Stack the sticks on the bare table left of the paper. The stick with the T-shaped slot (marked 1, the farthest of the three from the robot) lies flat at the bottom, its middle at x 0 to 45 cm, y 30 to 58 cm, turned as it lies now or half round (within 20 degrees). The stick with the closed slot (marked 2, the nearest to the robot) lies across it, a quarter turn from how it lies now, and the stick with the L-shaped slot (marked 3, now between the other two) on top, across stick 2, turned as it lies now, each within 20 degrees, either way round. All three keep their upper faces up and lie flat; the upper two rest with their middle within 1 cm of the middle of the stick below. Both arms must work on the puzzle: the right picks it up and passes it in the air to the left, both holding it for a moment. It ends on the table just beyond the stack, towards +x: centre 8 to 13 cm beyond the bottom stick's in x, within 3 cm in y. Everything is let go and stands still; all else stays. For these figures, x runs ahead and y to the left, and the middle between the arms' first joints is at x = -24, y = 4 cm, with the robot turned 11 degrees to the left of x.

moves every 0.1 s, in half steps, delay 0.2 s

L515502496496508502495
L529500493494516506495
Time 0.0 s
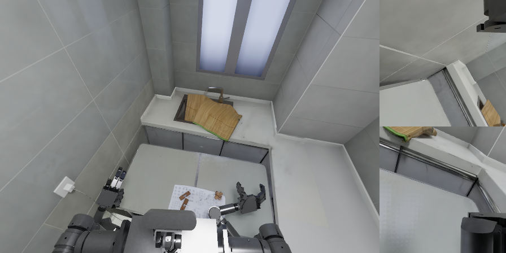C548 R592767349507534594406472517124e566768258 L377767359505562578501422562129e400766277

L559504484484530509500
L587506475477544513500e473510443
L598508470474552516500e461512440
L603512466473554515500
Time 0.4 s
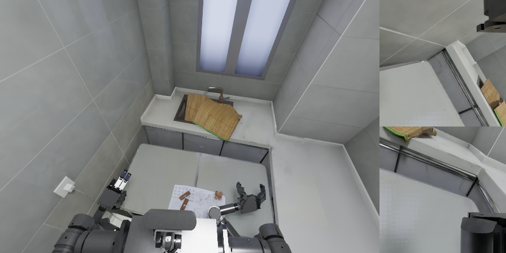C548 R592767349507534594406472517124e566768258 L383768356513568572511427567122e400766275

L603512469473552515500
L606512468472556517500
L605510470474556516500e465504520
L605510470474554516500e467502531
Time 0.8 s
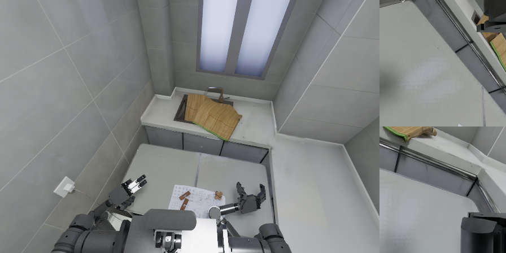C548 R592767349507534594406472517124e566768258 L406770349529584546545445570122e394768268

L605510470473554515500
L605510470474556516500
L600510471475554515500
L596508473477550513500
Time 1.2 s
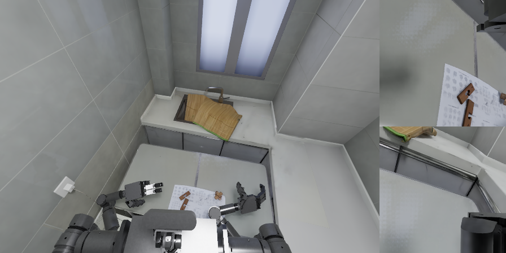C548 R592767349507534594406472517124e566768258 L429772342533594513576466555122e390768274

L568506481483536510500
L542504488491524506500e494488537
L517500497498510503500e489496517
hold
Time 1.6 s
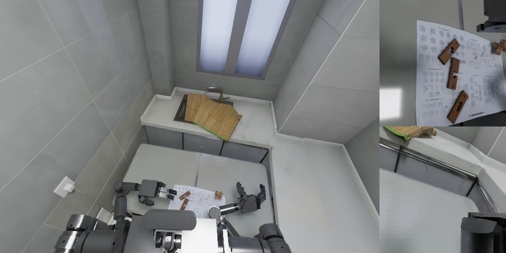C548 R592767349507534594406472517124e566768258 L449774336525596486594480529122e392764288

hold
hold
hold
hold
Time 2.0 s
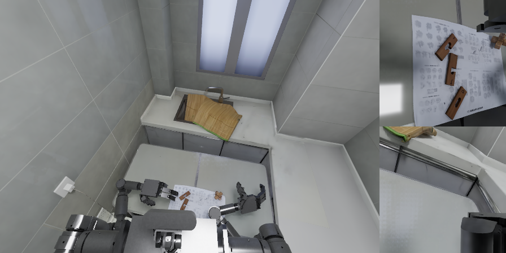C548 R592767349507534594406472517124e566768258 L451775335522596483595482525122e391764290

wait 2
L507508504505496503500
L515516510510492507500
L531534519519480518500
L543548526528472524500
L549558531533466527494
L554562534535464531494
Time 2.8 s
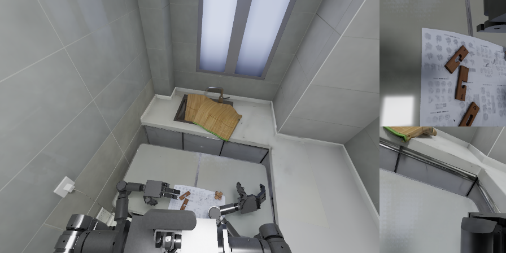C548 R592767349507534594406472517124e566768258 L455780339514599497593488534122e393764284

L555562533533464530500
L555564533534464528500
L554564534536464529494
L555562533534462528495
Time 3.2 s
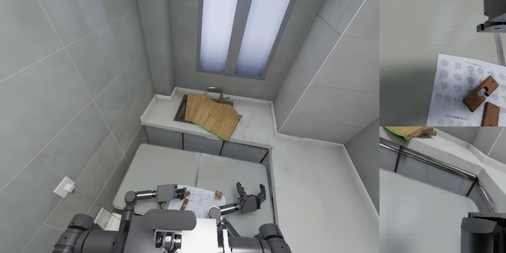C548 R592767349507534594406472517124e566768258 L466793347489596525583495556115e403763267

L555566530526470522500
L555568530518478517500
L543550519507488507500
L525532512
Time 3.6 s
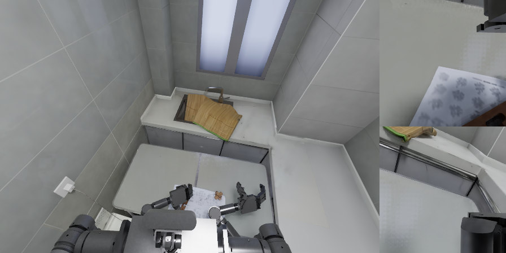C548 R592767349507534594406472517124e566768258 L478807354464583541569495572109e414757255

L512516508
L503502502
hold
hold
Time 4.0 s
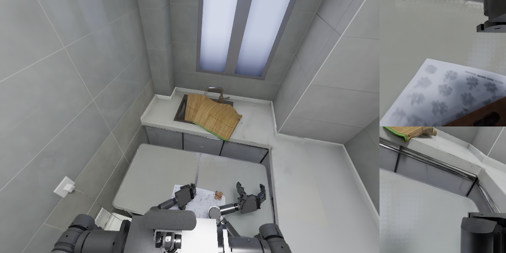C548 R592767349507534594406472517124e566768258 L483813357461582541567495574109e417755258

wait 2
L502502501
L502504501
L503504499
L504502501
L504502501
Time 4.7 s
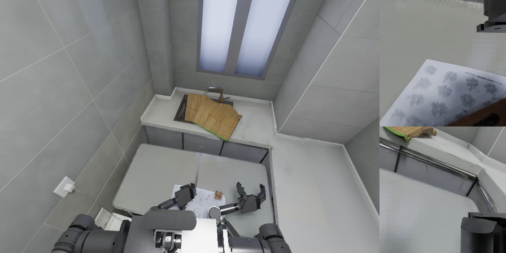C548 R592767349507534594406472517124e566768258 L483813357461582541567494574109e418755258

L503504499
L503504499500498500500
L503504499
L506504499
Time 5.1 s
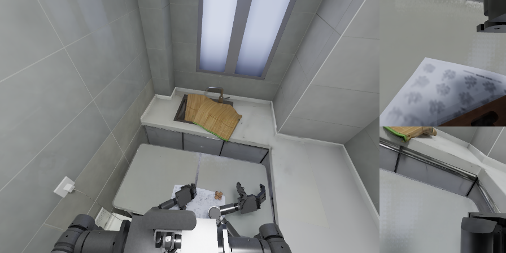C548 R592767349507534594406472517124e566768258 L484814357461582542567494574109e418755259

L503502499
L500502500500500500492
L500504500500500500492
L500506500
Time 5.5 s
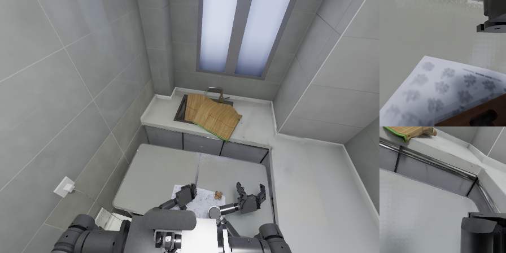C548 R592767349507534594406472517124e566768258 L484814357460582541566494575107e418755259

L500504500
L500504500
L500504500
L500500500
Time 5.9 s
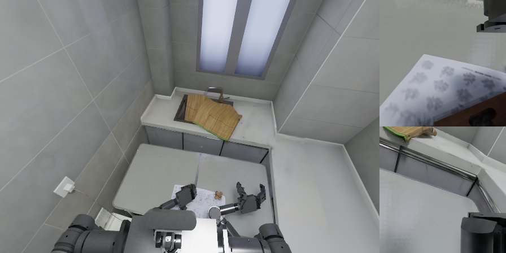C548 R592767349507534594406472517124e566768258 L484815357460582541566494575099e418755259

hold
hold
hold
L500502500500500500478
L500502500500500500478
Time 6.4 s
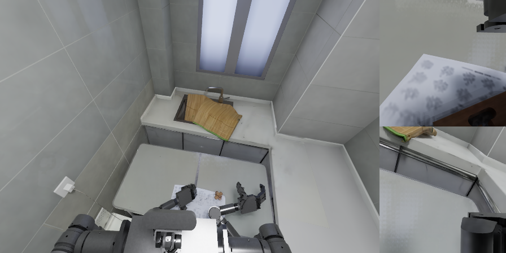C548 R592767349507534594406472517124e566768258 L484815357460582541566494575099e418755259

L500498500500500500505
L500496500
L500472500
L500446500
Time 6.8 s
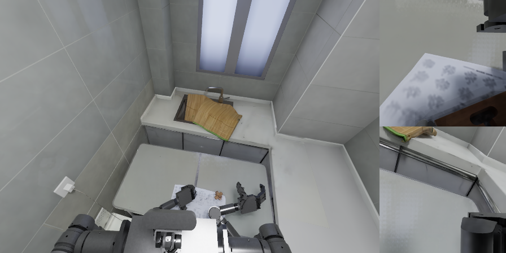C548 R592767349507534594406472517124e566768258 L484815357460582541566494575081e418755259

L500466500
L500492500
hold
hold
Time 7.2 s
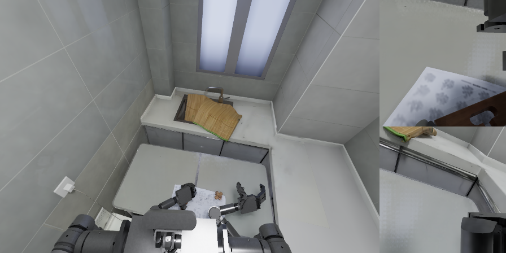C548 R592767349507534594406472517124e566768258 L484808357460582541565494575081e419754257

L500500500500500500505
L484492499
L466484496
L425484493
L392486492
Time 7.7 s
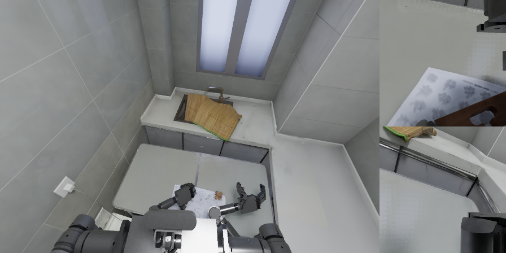C548 R592767349507534594406472517124e566768258 L482807357461582541566494575081e417755256

L373496488
L370500489
L366502487
L366500487
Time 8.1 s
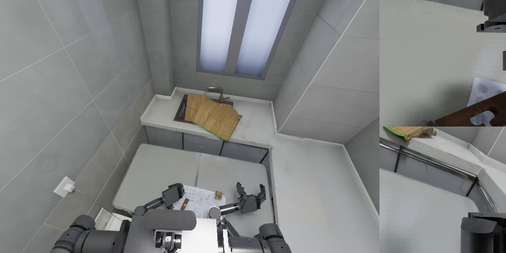C548 R592767349507534594406472517124e566768258 L459805355460582541565494575081e406760250

L380512489e438514485
L393522490e449508490
L431534492
L463546497
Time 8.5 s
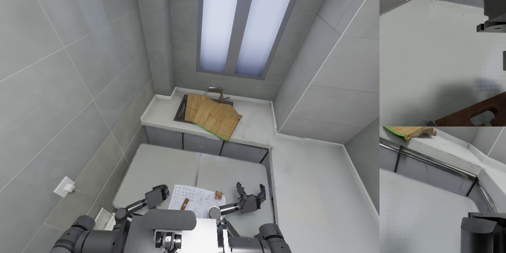C548 R592767349507534594406472517124e566768258 L432806353460582541566494575081e391764247

L484538499
L492528497
L497514498
hold
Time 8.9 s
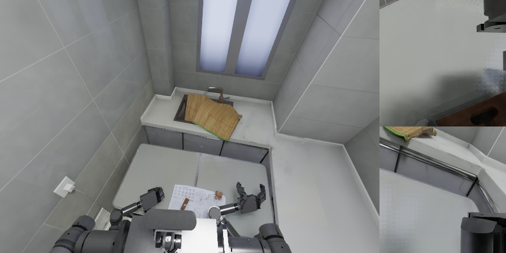C548 R592767349507534594406472517124e566768258 L424815352460582541566495575081e387764247

hold
hold
L500498500500498500529
L500496500500498500529
L502480501500500500513
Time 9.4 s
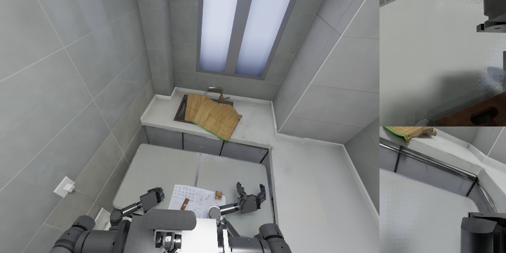C548 R592767349507534594406472517124e566768258 L424816352460582541566494575087e387764247

L502466501500500500505
L538466480495504497500
L571472459488510492500
L596482447485512490500
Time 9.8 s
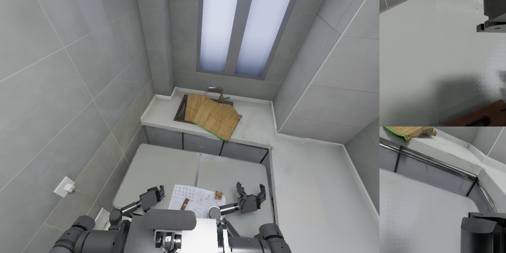C548 R592767349507534594406472517124e566768258 L425811351460583540565495576104e388764246

L604494443482512490500
L611498440481514489500
L609498443483514489500
L610498441483512489500e556480492
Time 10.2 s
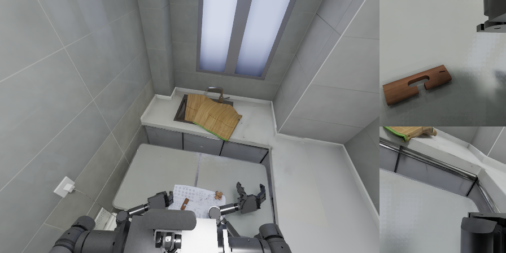C548 R592767349507534594406472517124e566768258 L443808341469589534571498571104e393762244

L608498440482512488500e558478493
L595512449485510490500
L586528455490508493500
L557530469495502497500
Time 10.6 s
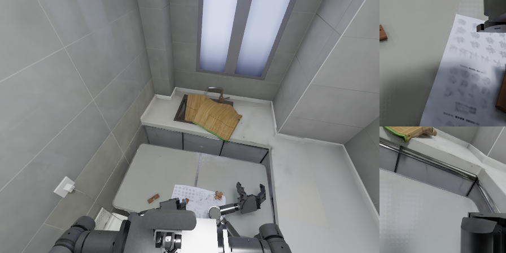C548 R592767349507534594406472517124e566768258 L469808327481595523578501562105e404758242

L533526484
L514514493
hold
hold
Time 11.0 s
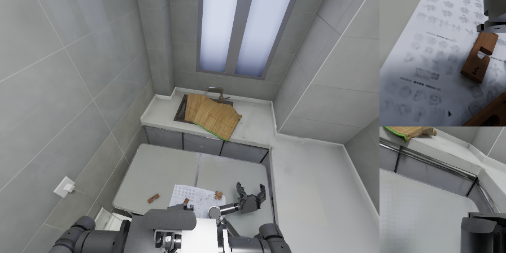C548 R592767349507534594406472517124e566768258 L479814321483596520580501561105e408756242

hold
hold
hold
hold
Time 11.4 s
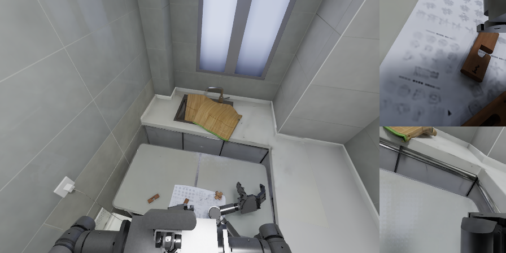C548 R592767349507534594406472517124e566768258 L480815321483596520579501561105e409756242

hold
L501500498498502499500
L502498497
L504498498
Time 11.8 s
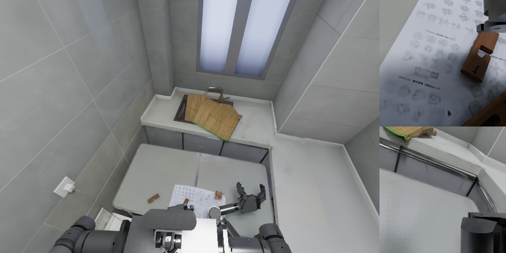C548 R592767349507534594406472517124e566768258 L480814321483597520580501561105e409756242

L505500496
L503500495
L503500495
L503500495
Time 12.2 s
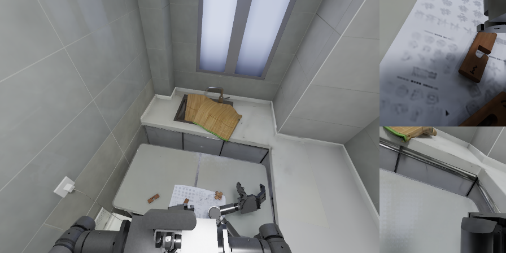C548 R592767349507534594406472517124e566768258 L480814321484597520580501560105e409756242

L503500495499502502500
L502500497
L504500498
L505500496
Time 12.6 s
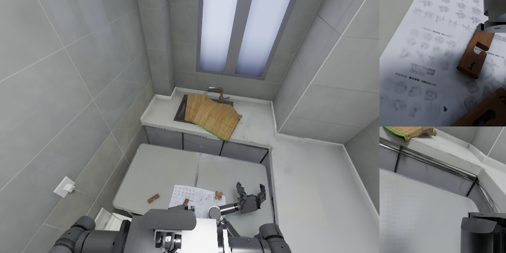C548 R592767349507534594406472517124e566768258 L481814320483597519580502560105e409755242

L502502497
L498504499
L500506500
L500506500
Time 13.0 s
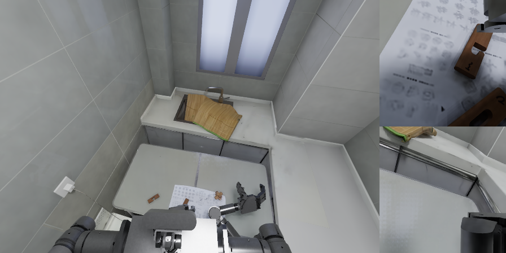C548 R592767349507534594406472517124e566768258 L481814320483597520580502560105e409755242

hold
L501504498498502499496
L501506498
L500504500
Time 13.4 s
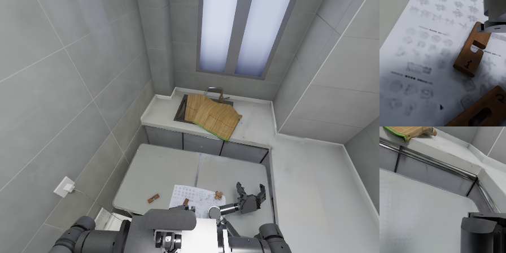C548 R592767349507534594406472517124e566768258 L482815319484597520580502560105e409755242

L500504500
L500504500
L501504498
L501504498
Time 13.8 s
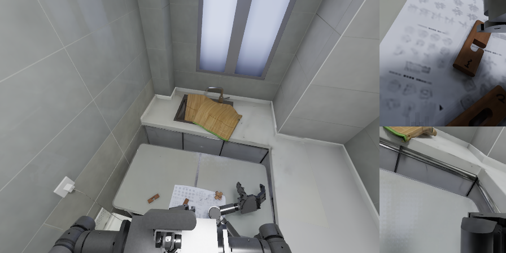C548 R592767349507534594406472517124e566768258 L482815320484597519581501559101e409756243

L500504500
L500504500
L500504500
L500500500
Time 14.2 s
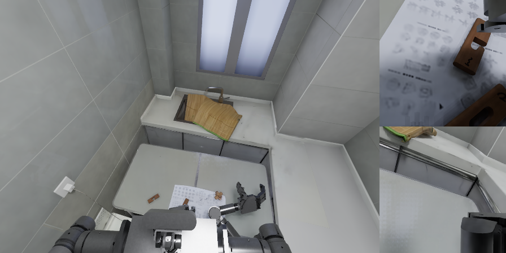C548 R592767349507534594406472517124e566768258 L482816319484597519581501559101e409756243

L500500500
hold
hold
L500502500500500500477
L500502500500500500477
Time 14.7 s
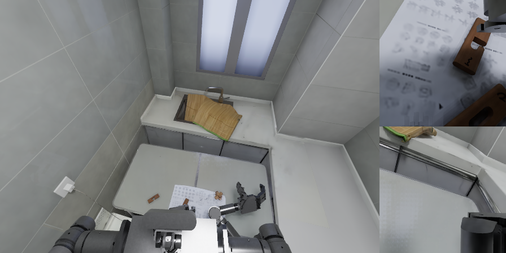C548 R592767349507534594406472517124e566768258 L482816320485597519581501559102e409756243

L500498500500500500505
L500496500
L501472498500500500505
L500448500500500500506
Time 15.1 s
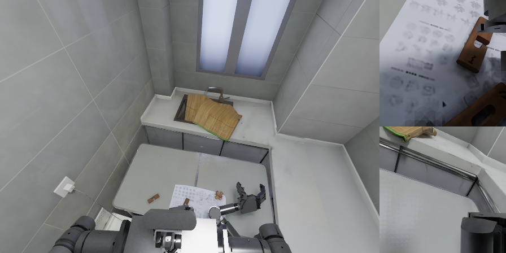C548 R592767349507534594406472517124e566768258 L482816320484597519581501559081e409756243

L499466502
L501494498
hold
hold
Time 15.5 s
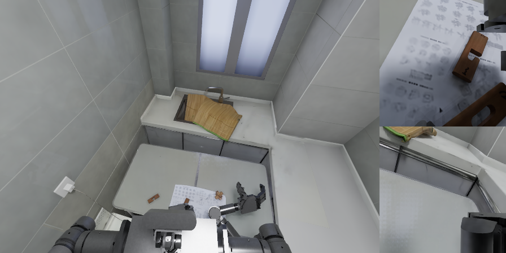C548 R592767349507534594406472517124e566768258 L482810320484597520580501560081e409755241

hold
hold
L489488505499492502500
L479476510495486504500
L458452520493470507500
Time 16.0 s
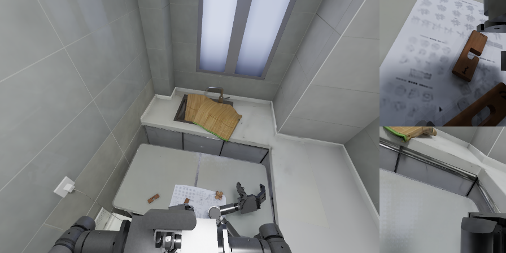C548 R592767349507534594406472517124e566768258 L482810320484597520580501559081e409755241

L439436529490454510500
L427438533490446510500
L418440539490442508500
L414456538491440506500
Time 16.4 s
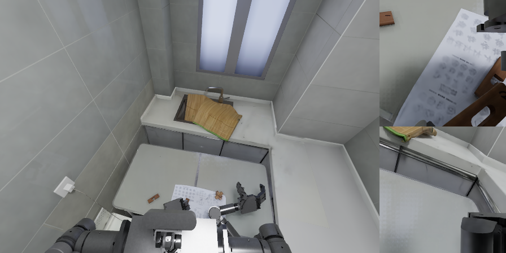C548 R592767349507534594406472517124e566768258 L471799325474596507561510579081e415746232

L412472537493440503500
L411494539497440501500e502478482
L409508542502440501500e485504490
L408530544507440500500
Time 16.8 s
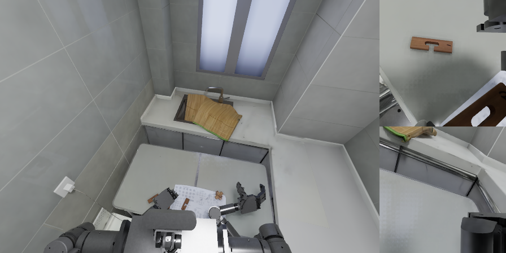C548 R592767349507534594406472517124e566768258 L455791332471595492526516595081e423734226

L408548544510440500500
L415562544513446502500
L416574542517450507500
L437568532516466508500
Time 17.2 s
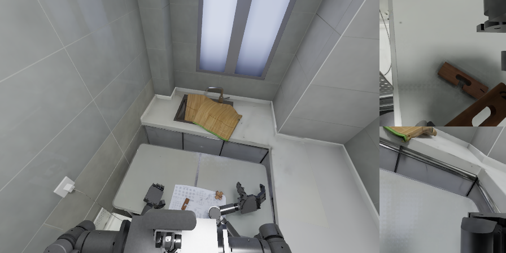C548 R592767349507534594406472517124e566768258 L433798342478596483476511596081e412744227

L463560519510480507500
L481538511505490503500
L494522506
L500512500
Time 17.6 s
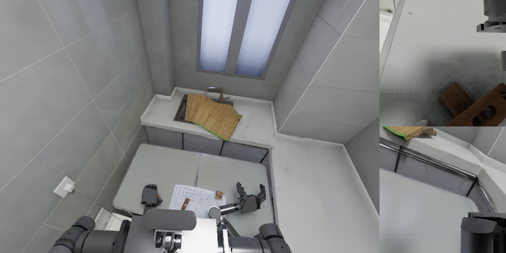C548 R592767349507534594406472517124e566768258 L422812348479597486454502589081e396758238

hold
hold
hold
L500498500500500500530
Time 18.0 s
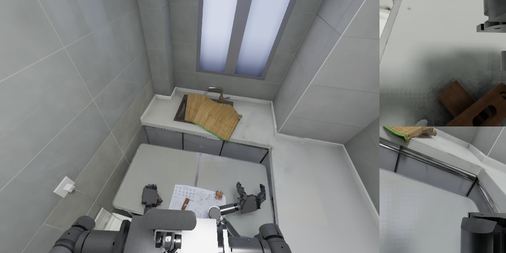C548 R592767349507534594406472517124e566768258 L422814348479597487454502589081e395759239

L500496500500500500530
L501482498499502502514
L503466499499504502505
L526462494501526506500
L547466488502548508500
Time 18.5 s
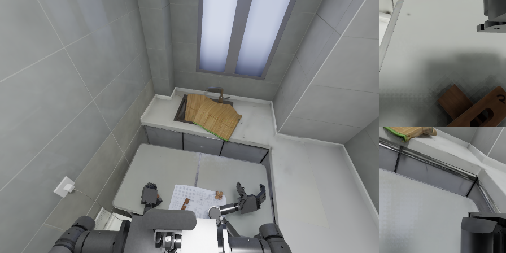C548 R592767349507534594406472517124e566768258 L421813348477596487455501589104e395758239

L553474485502556511500
L557480483504560515500
L558482486504562515500
L557484488504562515500
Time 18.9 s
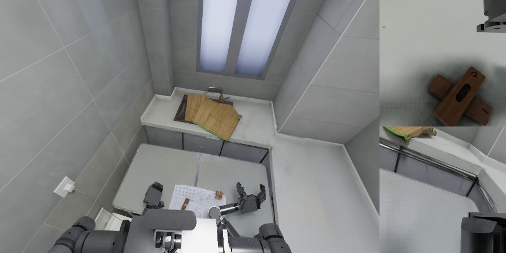C548 R592767349507534594406472517124e566768258 L431805346468595498488498599105e387758235

L561488485504562515500
L558492486506562516500
L556494485506562516500
L554494488509560516500
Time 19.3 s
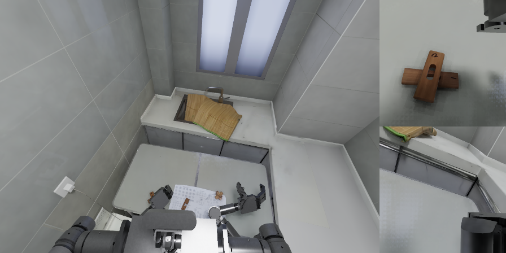C548 R592767349507534594406472517124e566768258 L445802343461590518535496594105e376761241

L557496488509562516500
L557496490510562514500e480510593
L554502488508562513500e494506590
L556502489508560513500
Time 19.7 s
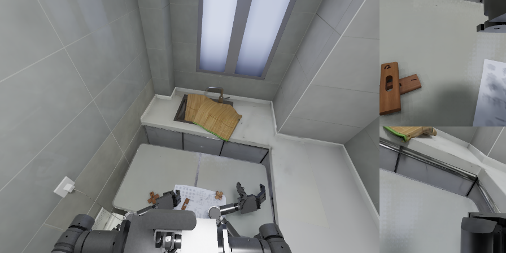C548 R592767349507534594406472517124e566768258 L457801340465584542573497568105e367764259

L556502489509562511500
L555506487507562512500
L551514489505558511500
L550522490506556509500
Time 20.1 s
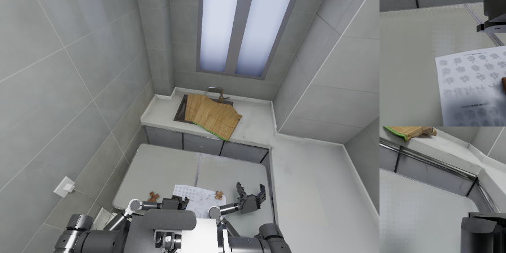C548 R592767349507534594406472517124e566768258 L467802338478578559594502533106e367764277

L531530494504532505491
L513534499502510501491
L503520499
L501504498
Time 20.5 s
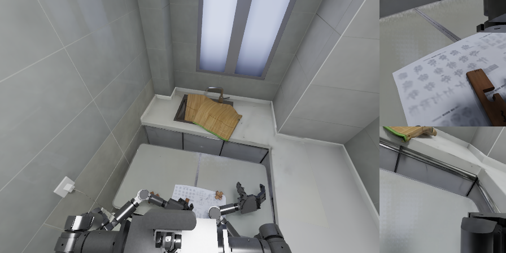C548 R592767349507534594406472517124e566768258 L477808336497574567600507497097e376761293

Le506504492
Le506504492
hold
hold
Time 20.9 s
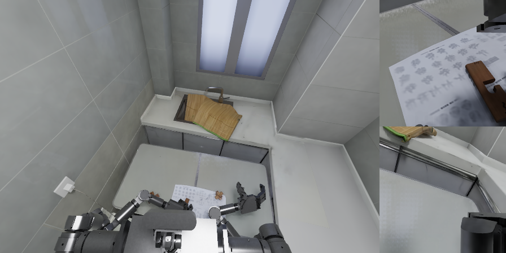C548 R592767349507534594406472517124e566768258 L476810335497575566600508496095e377762292

hold
L501502498
L504502498
L504502498
L503504499
L502504497
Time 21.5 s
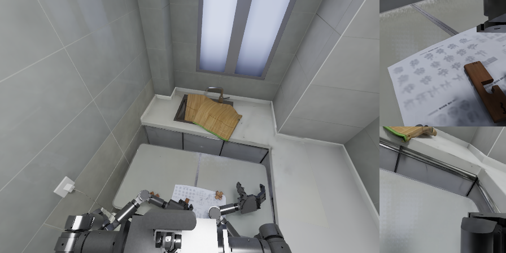C548 R592767349507534594406472517124e566768258 L477810335497575566600507496095e377762292

L502504497
L504504498
L504502498
L503502499
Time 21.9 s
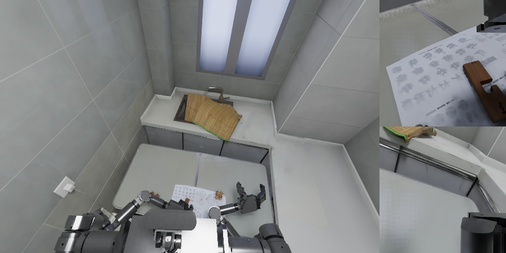C548 R592767349507534594406472517124e566768258 L477811335497575566600507496095e378762292

L504504498498498499500
L504504498
hold
L500502500
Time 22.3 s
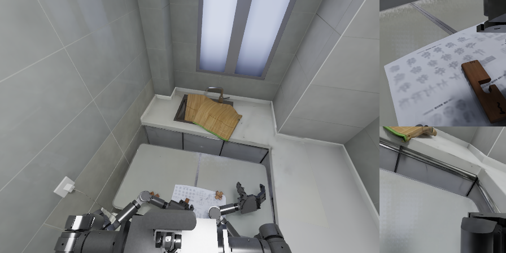C548 R592767349507534594406472517124e566768258 L478812335497575566600507497095e378762291

L500504500
L500506500
L500506500
L500504500
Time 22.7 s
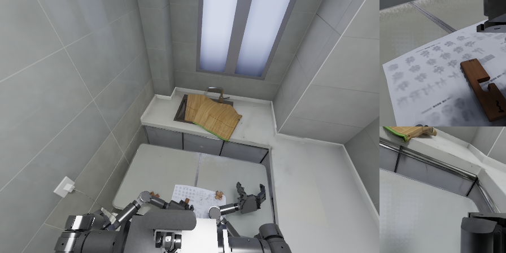C548 R592767349507534594406472517124e566768258 L478812334497575566600507497095e379762291

L501504498
L501504498
L500506500
L500500500
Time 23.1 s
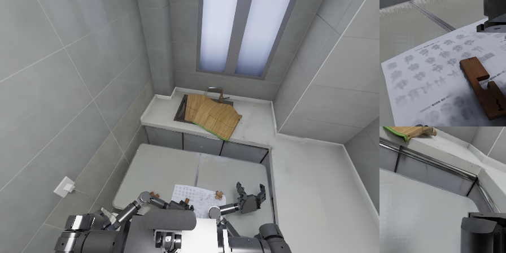C548 R592767349507534594406472517124e566768258 L478813334497575566600507497095e379762291

L500500500
hold
hold
hold
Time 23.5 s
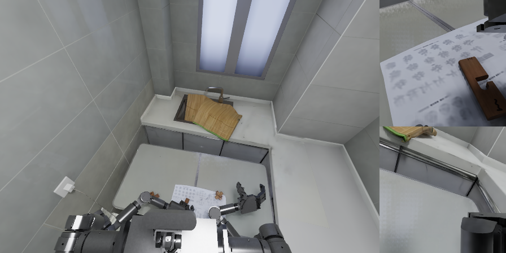C548 R592767349507534594406472517124e566768258 L479813334497575566600507497095e379762291

L500494500
L499488502
L484492509
L471498514
L459502521
L453500526
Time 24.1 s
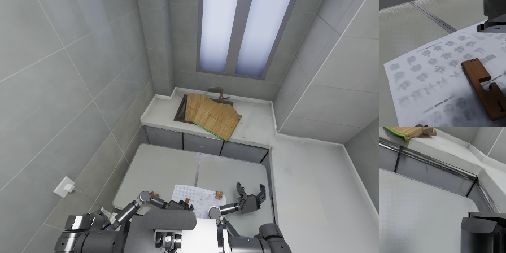C548 R592767349507534594406472517124e566768258 L477812335497575566600507497095e378762291

L454500532
L459498535
L485476519499486497500
L508454503499474494500
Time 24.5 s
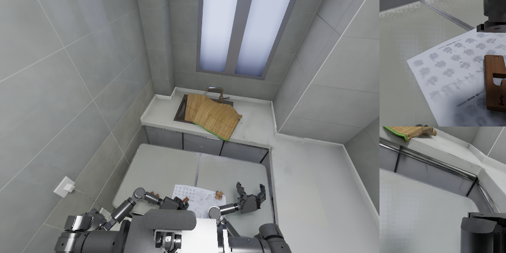C548 R592767349507534594406472517124e566768258 L468812341497575566600507497095e373762292

L521474502498458492505
L523498506496442488505
L524502507497436486507e548524383
L524502504496436485505e569514377
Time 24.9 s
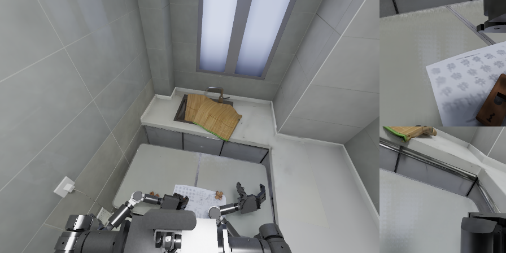C548 R592767349507534594406472517124e566768258 L469806344484577562597502522098e372763284

L528510505495438487506
L534516504495442489505
L537518506497466493500
L534528504498486496500
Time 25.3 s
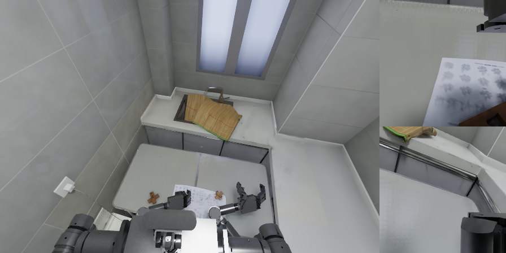C548 R592767349507534594406472517124e566768258 L474807345466581548576494564105e384766262

L518518505
L504504501
hold
hold
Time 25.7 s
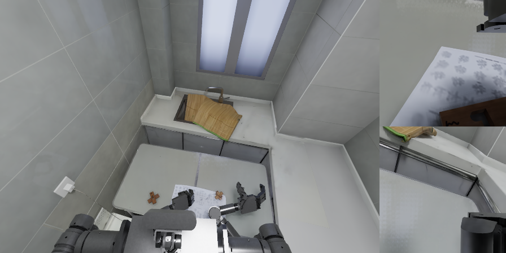C548 R592767349507534594406472517124e566768258 L479812346462582543569494572106e393764259

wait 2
L501502503498504499500
L502502504498508499500
L502500504500510500500
L501500506500510500500
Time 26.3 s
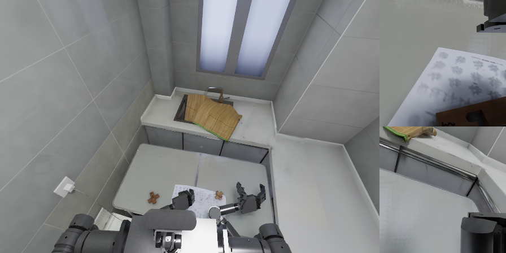C548 R592767349507534594406472517124e566768258 L480811346464582543570493571106e392764260

L501502506500510500500
L502502504500508500500
L502502504500508500500
L502500504500510500500
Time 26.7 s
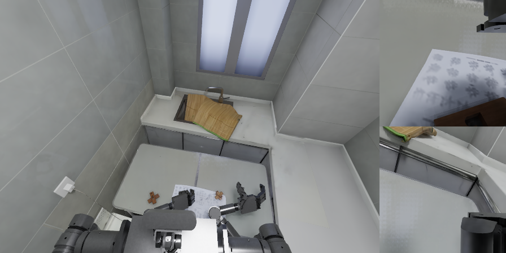C548 R592767349507534594406472517124e566768258 L480811347467583546575493566106e391765263

L501500506500510500500
L501502503500508500500
L501502503
L500504500
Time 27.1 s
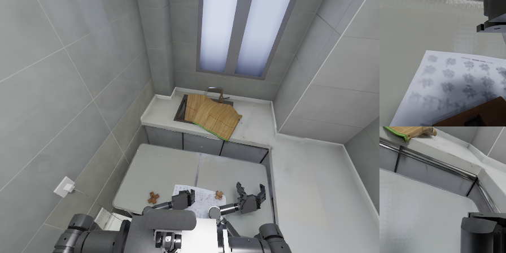C548 R592767349507534594406472517124e566768258 L481812348470583548579493561106e389765267

L500504500
L500504500
L500506500
L500506500
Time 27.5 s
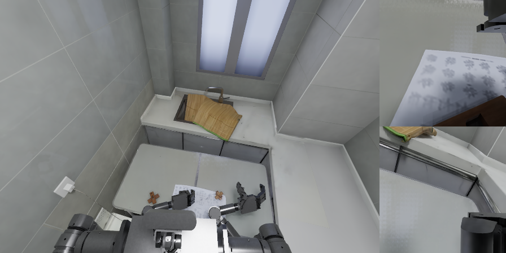C548 R592767349507534594406472517124e566768258 L481813348471583548580494560106e389765268

hold
L500504500500500500494
L500506500500500500494
L500504500
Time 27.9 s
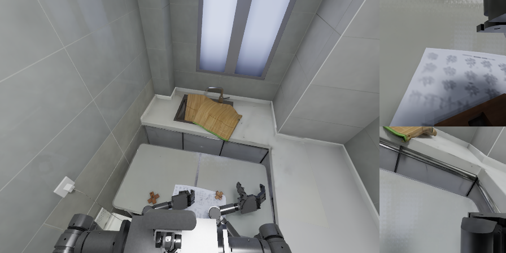C548 R592767349507534594406472517124e566768258 L480814348471583548580494560106e389765268

L500502500
L500504500
L501506498
L501504498
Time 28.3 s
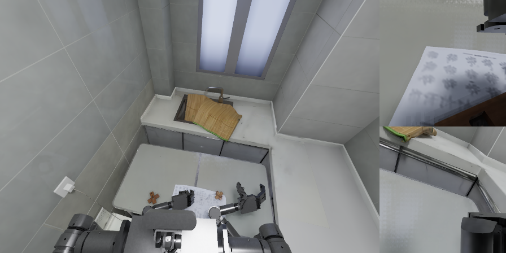C548 R592767349507534594406472517124e566768258 L480815348471582548580494560099e389765268

L500504500
L500500500
L500500500
hold
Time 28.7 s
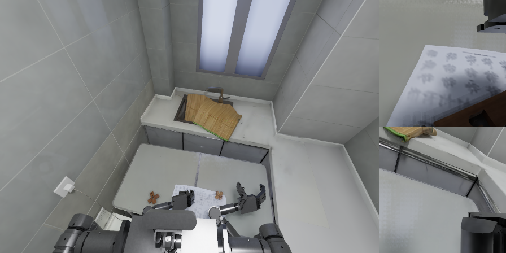C548 R592767349507534594406472517124e566768258 L481815348471583548580493560099e390765268

hold
L500502500500500500478
L500502500500500500478
L500498500500500500506
L500494500
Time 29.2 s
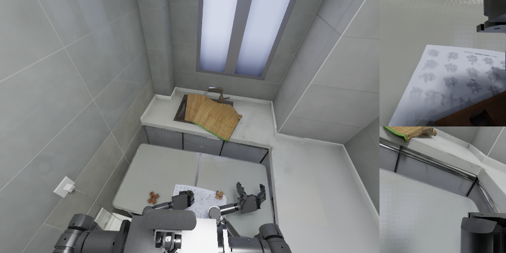C548 R592767349507534594406472517124e566768258 L481815348471583548580493560082e390765268

L500470500
L500448500
L501466503
L498492503
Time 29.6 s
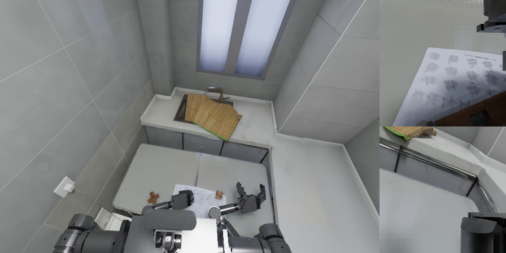C548 R592767349507534594406472517124e566768258 L481811348471583547580494560081e389765268

hold
hold
hold
hold
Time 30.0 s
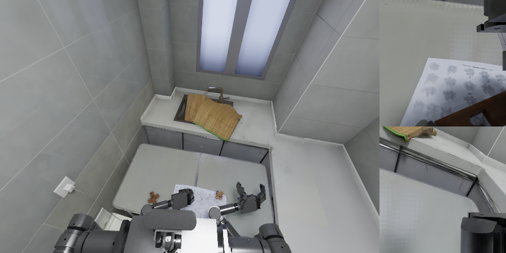C548 R592767349507534594406472517124e566768258 L480808349471583548580493560081e387766269

R490506500494496498500 L486494500500496500500
R482512502488490497500 L473490501500490500500
R461524505478478493500 L440484503500478500500
R442538507466470489500e498498460 L410474504500468500500
R434544508460466487493e496496459 L394476503502464501500
R428546509458462486493 L382484502502460501500
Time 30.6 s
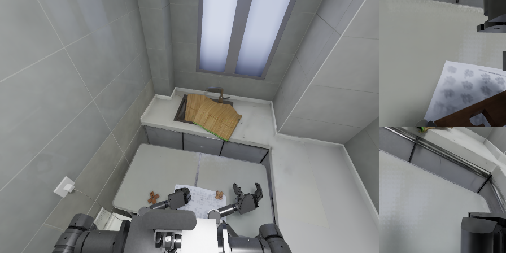C548 R586772350498547588403478510124e567768255 L472805349466583544572493569081e384766262

R427546508458462486500 L380494503499458502500e496482413
R425546507458462486500 L380502503499458502500e503480420
R426546510457462488495 L384512501500458500500
R426548510456462487495e484496484 L385520502500458500500
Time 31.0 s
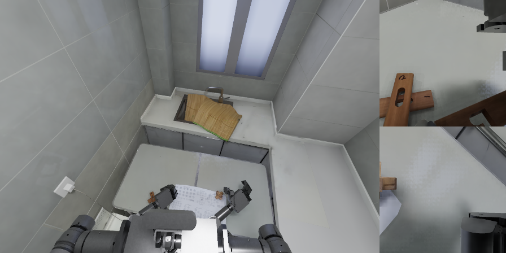C548 R571781352484573567401489488114e568768249 L446802350453583532549494587081e379763247

R431544509460464487500e476494486 L418530500500472500500
R437540508465468491500 L450538500500482500500
R452528506476478493500 L476532500500492500500e444504537
R471516504485486497500 L493520503
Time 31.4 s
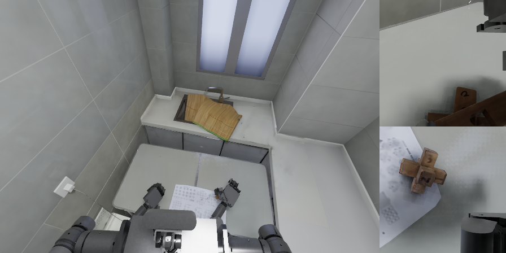C548 R557790354479590538406491467109e567767247 L427806351447582520526493596081e373761240

R486506503492494497500e486496495 L498508503
R496502502e488496492
hold
hold
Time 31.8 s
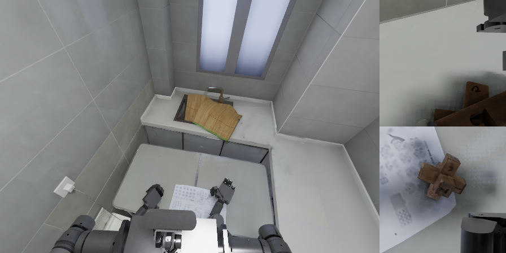C548 R550794355478595523410489458109e564767248 L424811351447583518522493597081e364761246

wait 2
R504516493502500501495 L500498500500500500530e510500492
R510532490502500501495 L500496500500500500530e512500489
R519564479498498499495 L497476501501500503513
R525588474 L498456499
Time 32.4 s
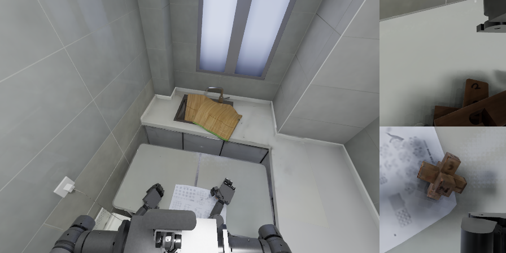C548 R551796354478595524410489458106e565767247 L424811350447583518523493597097e366761245

R517570482498500499492e512498489 L501450498e588488441
R508548491498500499494e501500498 L498454499e595484446
R502524497500500500464 L502478494496498495500
R500504500500500500462 L499496497
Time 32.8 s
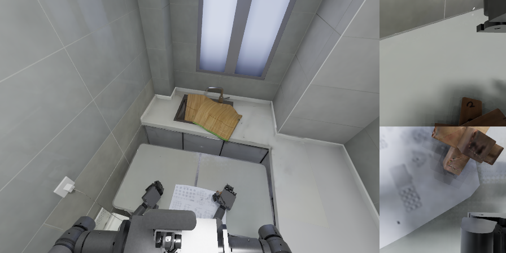C548 R555811350478595522410489458093e569767244 L424801351446582519523493597104e376760237

R500500500500500500508 L497504498
L497502498
L498502499
hold
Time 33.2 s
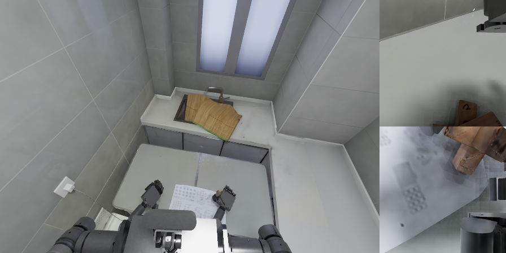C548 R555813350478595522410489458058e569767244 L424799351447583518523493597104e382759234

hold
hold
hold
hold
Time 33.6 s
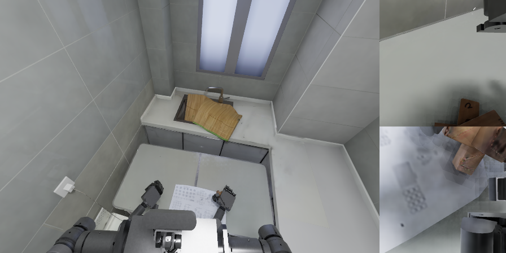C548 R555813350478595522410489458057e569767244 L424800350446582518523493597104e382759234

R500478500
R500458500
R499452502
R498452499
R498470499
R500494500
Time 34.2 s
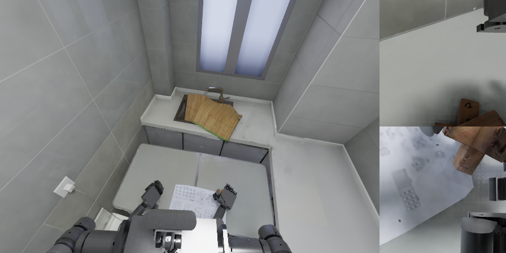C548 R555806350478595522410489458057e569767243 L424800350446582518523494597104e382759234

hold
hold
R484490506499498509500 L508486503498504492500
R467482509500496517500 L517472507498508484500
R434464518501490534500 L535444516500518468500
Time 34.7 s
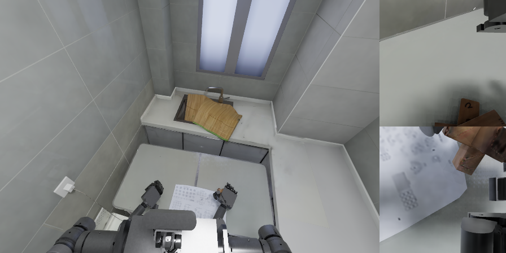C548 R554802350477595522410488458057e568767242 L425799350448583518523494597105e381759235

R404446527501486549500 L549420524501526452500
R393438529501484556500e462496513 L557406527502528448500
R387434532500484560500e459496521 L561400527501530445500e469520574
R385434534502484562500 L562398530502532443500
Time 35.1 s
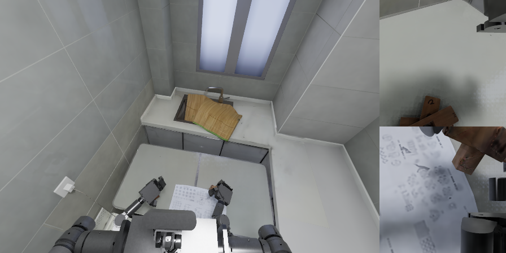C548 R539794354450585519421464451057e565767244 L433786354475594523534486593105e374762243

R387436532501484559500 L563400528499532441500
R387432535500484560500 L562396530500530442500
R385432534500484560500 L562394530500530442500
R387432532501484559500 L560400529501530445500
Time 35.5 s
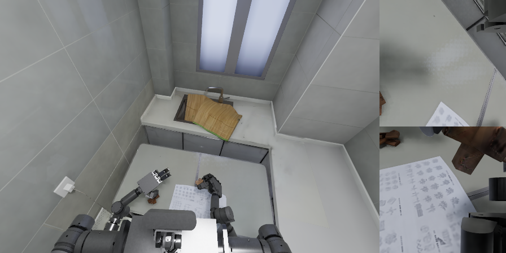C548 R514780361417554511450435443057e558766251 L446765360521595523545469584105e372766259

R389436531501484559500 L555406525502526448500e568496575
R391436532502484557500 L541430518500520461500e558494554
R398440530501484552500 L524456511500512478500
R425454522500488539500e499494548 L511480505501506488500
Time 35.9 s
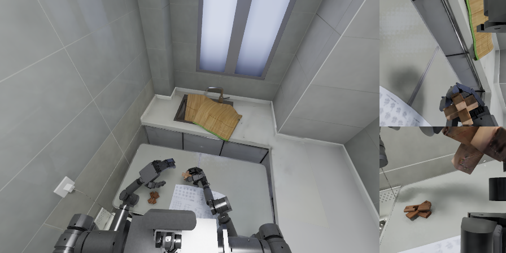C548 R490767368401512501490422439057e555765261 L458746366560579515545451574105e383767274

R455472513500492524500e505498532 L503496502
R479490505500496510500
R496496502
hold
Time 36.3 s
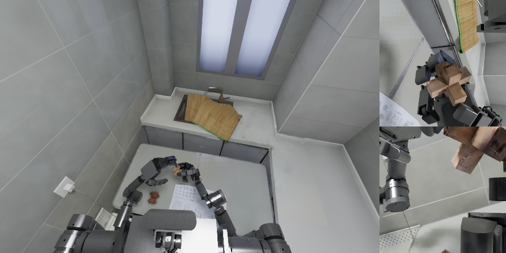C548 R476758372401487494514422439057e553764269 L460742367566574513545448573105e387766278

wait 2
L505510511502498501500
L511522522503496499500
L525544541506494499494
L535562555508492498494
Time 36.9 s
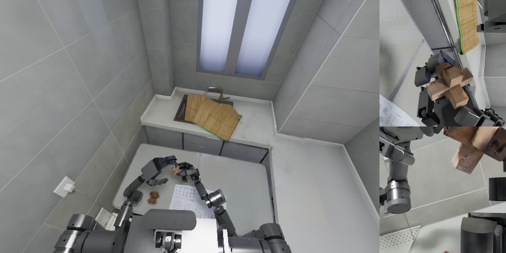C548 R476758372401486493515423439057e553764270 L461744369566574514544447573105e388766279

L531548540505494496489
L524528521501498498492
L512512511500500500460
L503502502500500500462
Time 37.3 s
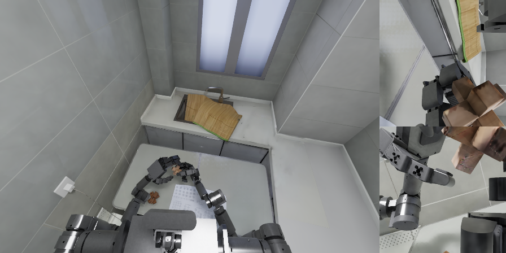C548 R476758372401486493515423439057e553764270 L467754377566573520540444572091e395763286

L500500500500500500505
hold
L500500500500500500506
L500500500500500500505
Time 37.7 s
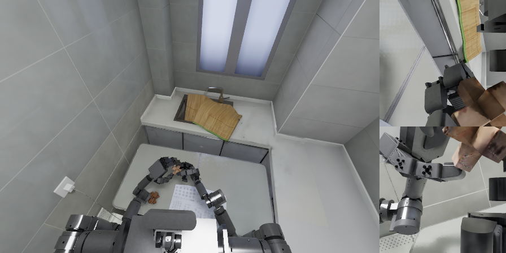C548 R476758373401485493516423439057e553764270 L468755378565573520540444572054e396763287

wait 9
R500500500500500500526
R500500500500500500526
R500500500500500500509
hold
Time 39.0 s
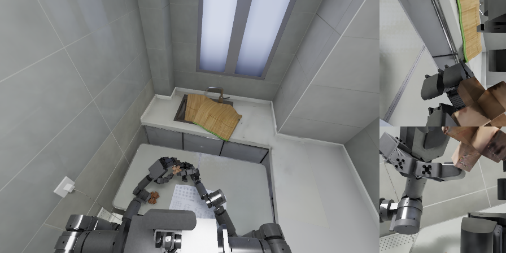C548 R476758373401485493516423439068e553764270 L468755378566573520540444572053e396763287

hold
hold
R500500500500500500525
R500500500500500500525
R500500500500500500511
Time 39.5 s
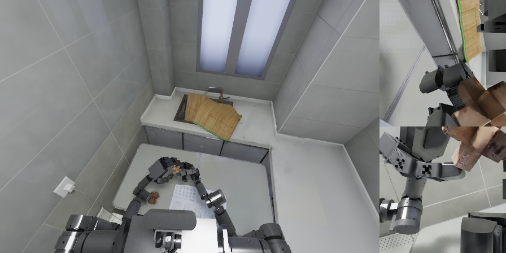C548 R476758373401485493516423439082e553764270 L468755378566573520540444572053e396763287

hold
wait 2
R515498506500500500506 L487494498
R530498509500500500506 L472488495
R561500517500500500515 L449518497489500512500
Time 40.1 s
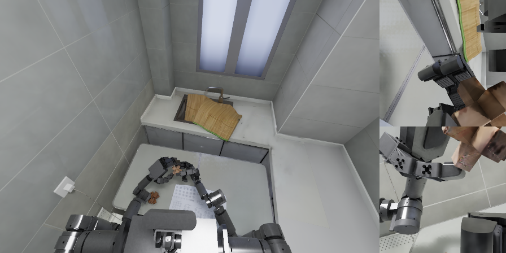C548 R476758373401485493516423439100e555764270 L468755378566573520540444572053e395763287

R582500524500500500513 L432552497480502523500
R568498522501500498511 L431584502476502532500
R543498512500500500506 L442604504473502537500
R521498505e538502516 L443610505469502539500
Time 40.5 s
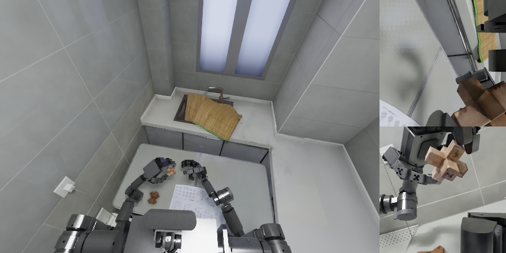C548 R487758376401485493516422439114e563766273 L459758377560578513545452576053e388765285

R504500501e524500514 L442606507470502537500
L441606506473502537500
L443606505473502537500e464486529
L448600506478502529500e482488526
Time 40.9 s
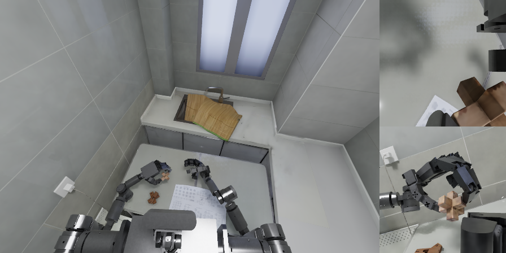C548 R493758377401485493516422439119e571766276 L446781378537593493555484582053e373764287

L453592505484500520500
Re515498510 L463580501490500510500
Re518498512 L470574499
L482550498
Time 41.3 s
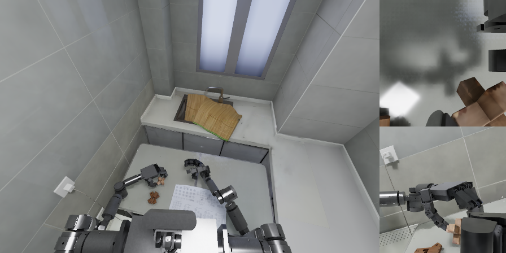C548 R493758377401485493516422439119e571766277 L434805379516596476556512582053e368762293

L496526499
L500512500
hold
hold
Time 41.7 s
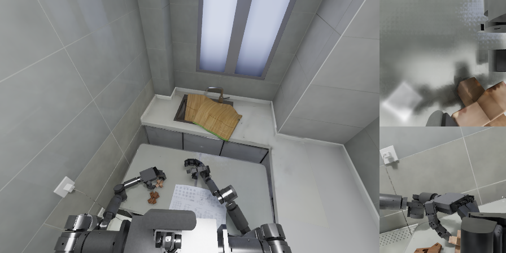C548 R493758377401485493516422439119e573766278 L431814378515595475557512581053e369761295

hold
hold
hold
L500500500500500500525
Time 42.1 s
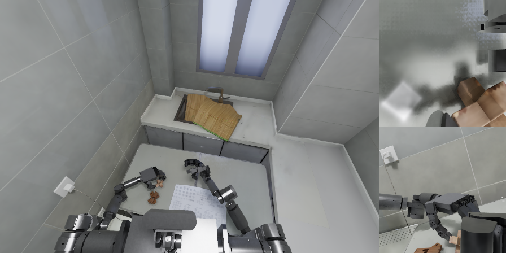C548 R493758377401485493516422439119e573766278 L431814378516595475557512581053e370761295

L500502500500500500525
L500502500500500500506
hold
hold
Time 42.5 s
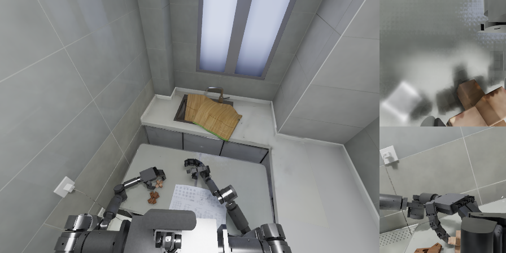C548 R493758377401485493516422439119e573766278 L431814378515596475557512582071e370761295

hold
L500500500500500500522
L500500500500500500522
L500500500500500500510
hold
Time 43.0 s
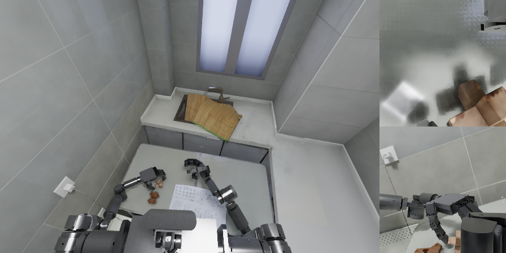C548 R493758377401485493516422439119e573766278 L431814378515595475557513582085e370761295

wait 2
L500484500
L500470500
L505444496502496501513
L511416491502492501513
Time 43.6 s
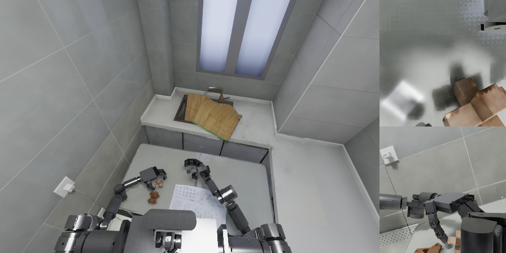C548 R493758377401485493516422439119e573766278 L432812378516595474557512582090e369762294

L529416479501484503521
L542426470501476503516
L534450475502480501512
L517472485502488501507
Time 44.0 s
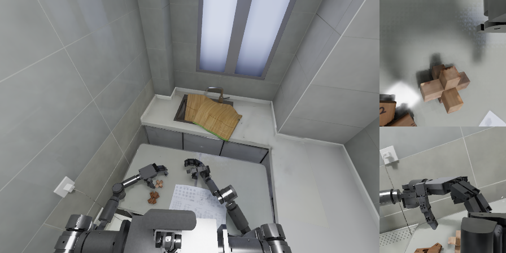C548 R493758377401485493516422439119e573766278 L436795375518595476548513587112e363763286

L507488493
Le510504492
Le511504495
hold
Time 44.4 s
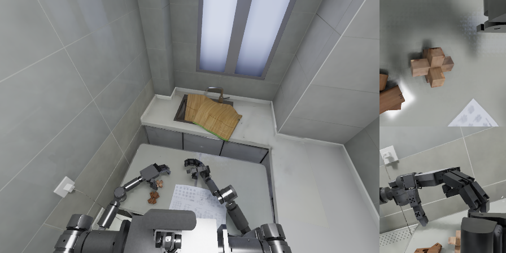C548 R493758377401485493516422439119e573766278 L440789373520596478542512590121e362764280

hold
hold
hold
hold
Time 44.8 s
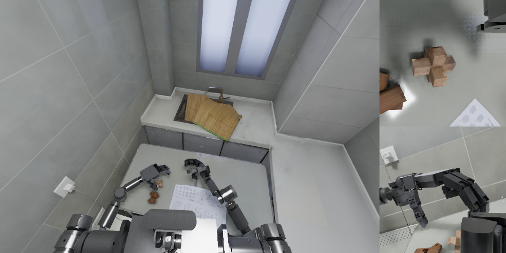C548 R493758377401485493516422439119e573766278 L440789372519596478542513590121e363764280

hold
hold
hold
hold
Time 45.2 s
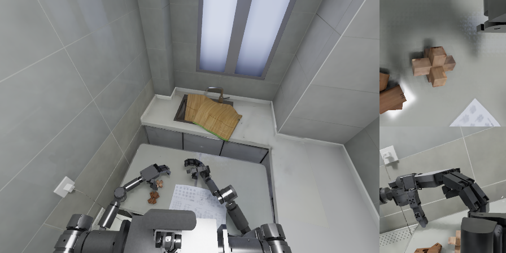C548 R493758377401485493516422439119e573766278 L440789372519596478542513590121e363764280

hold
hold
hold
hold
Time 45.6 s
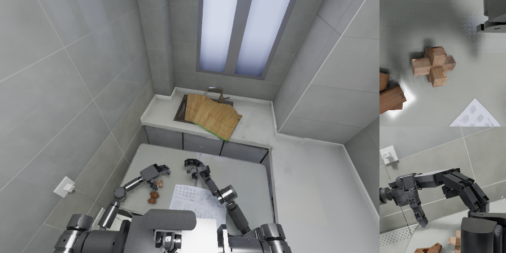C548 R493758377401485493516422439119e573766278 L440789372519596478542513590121e363764280

done
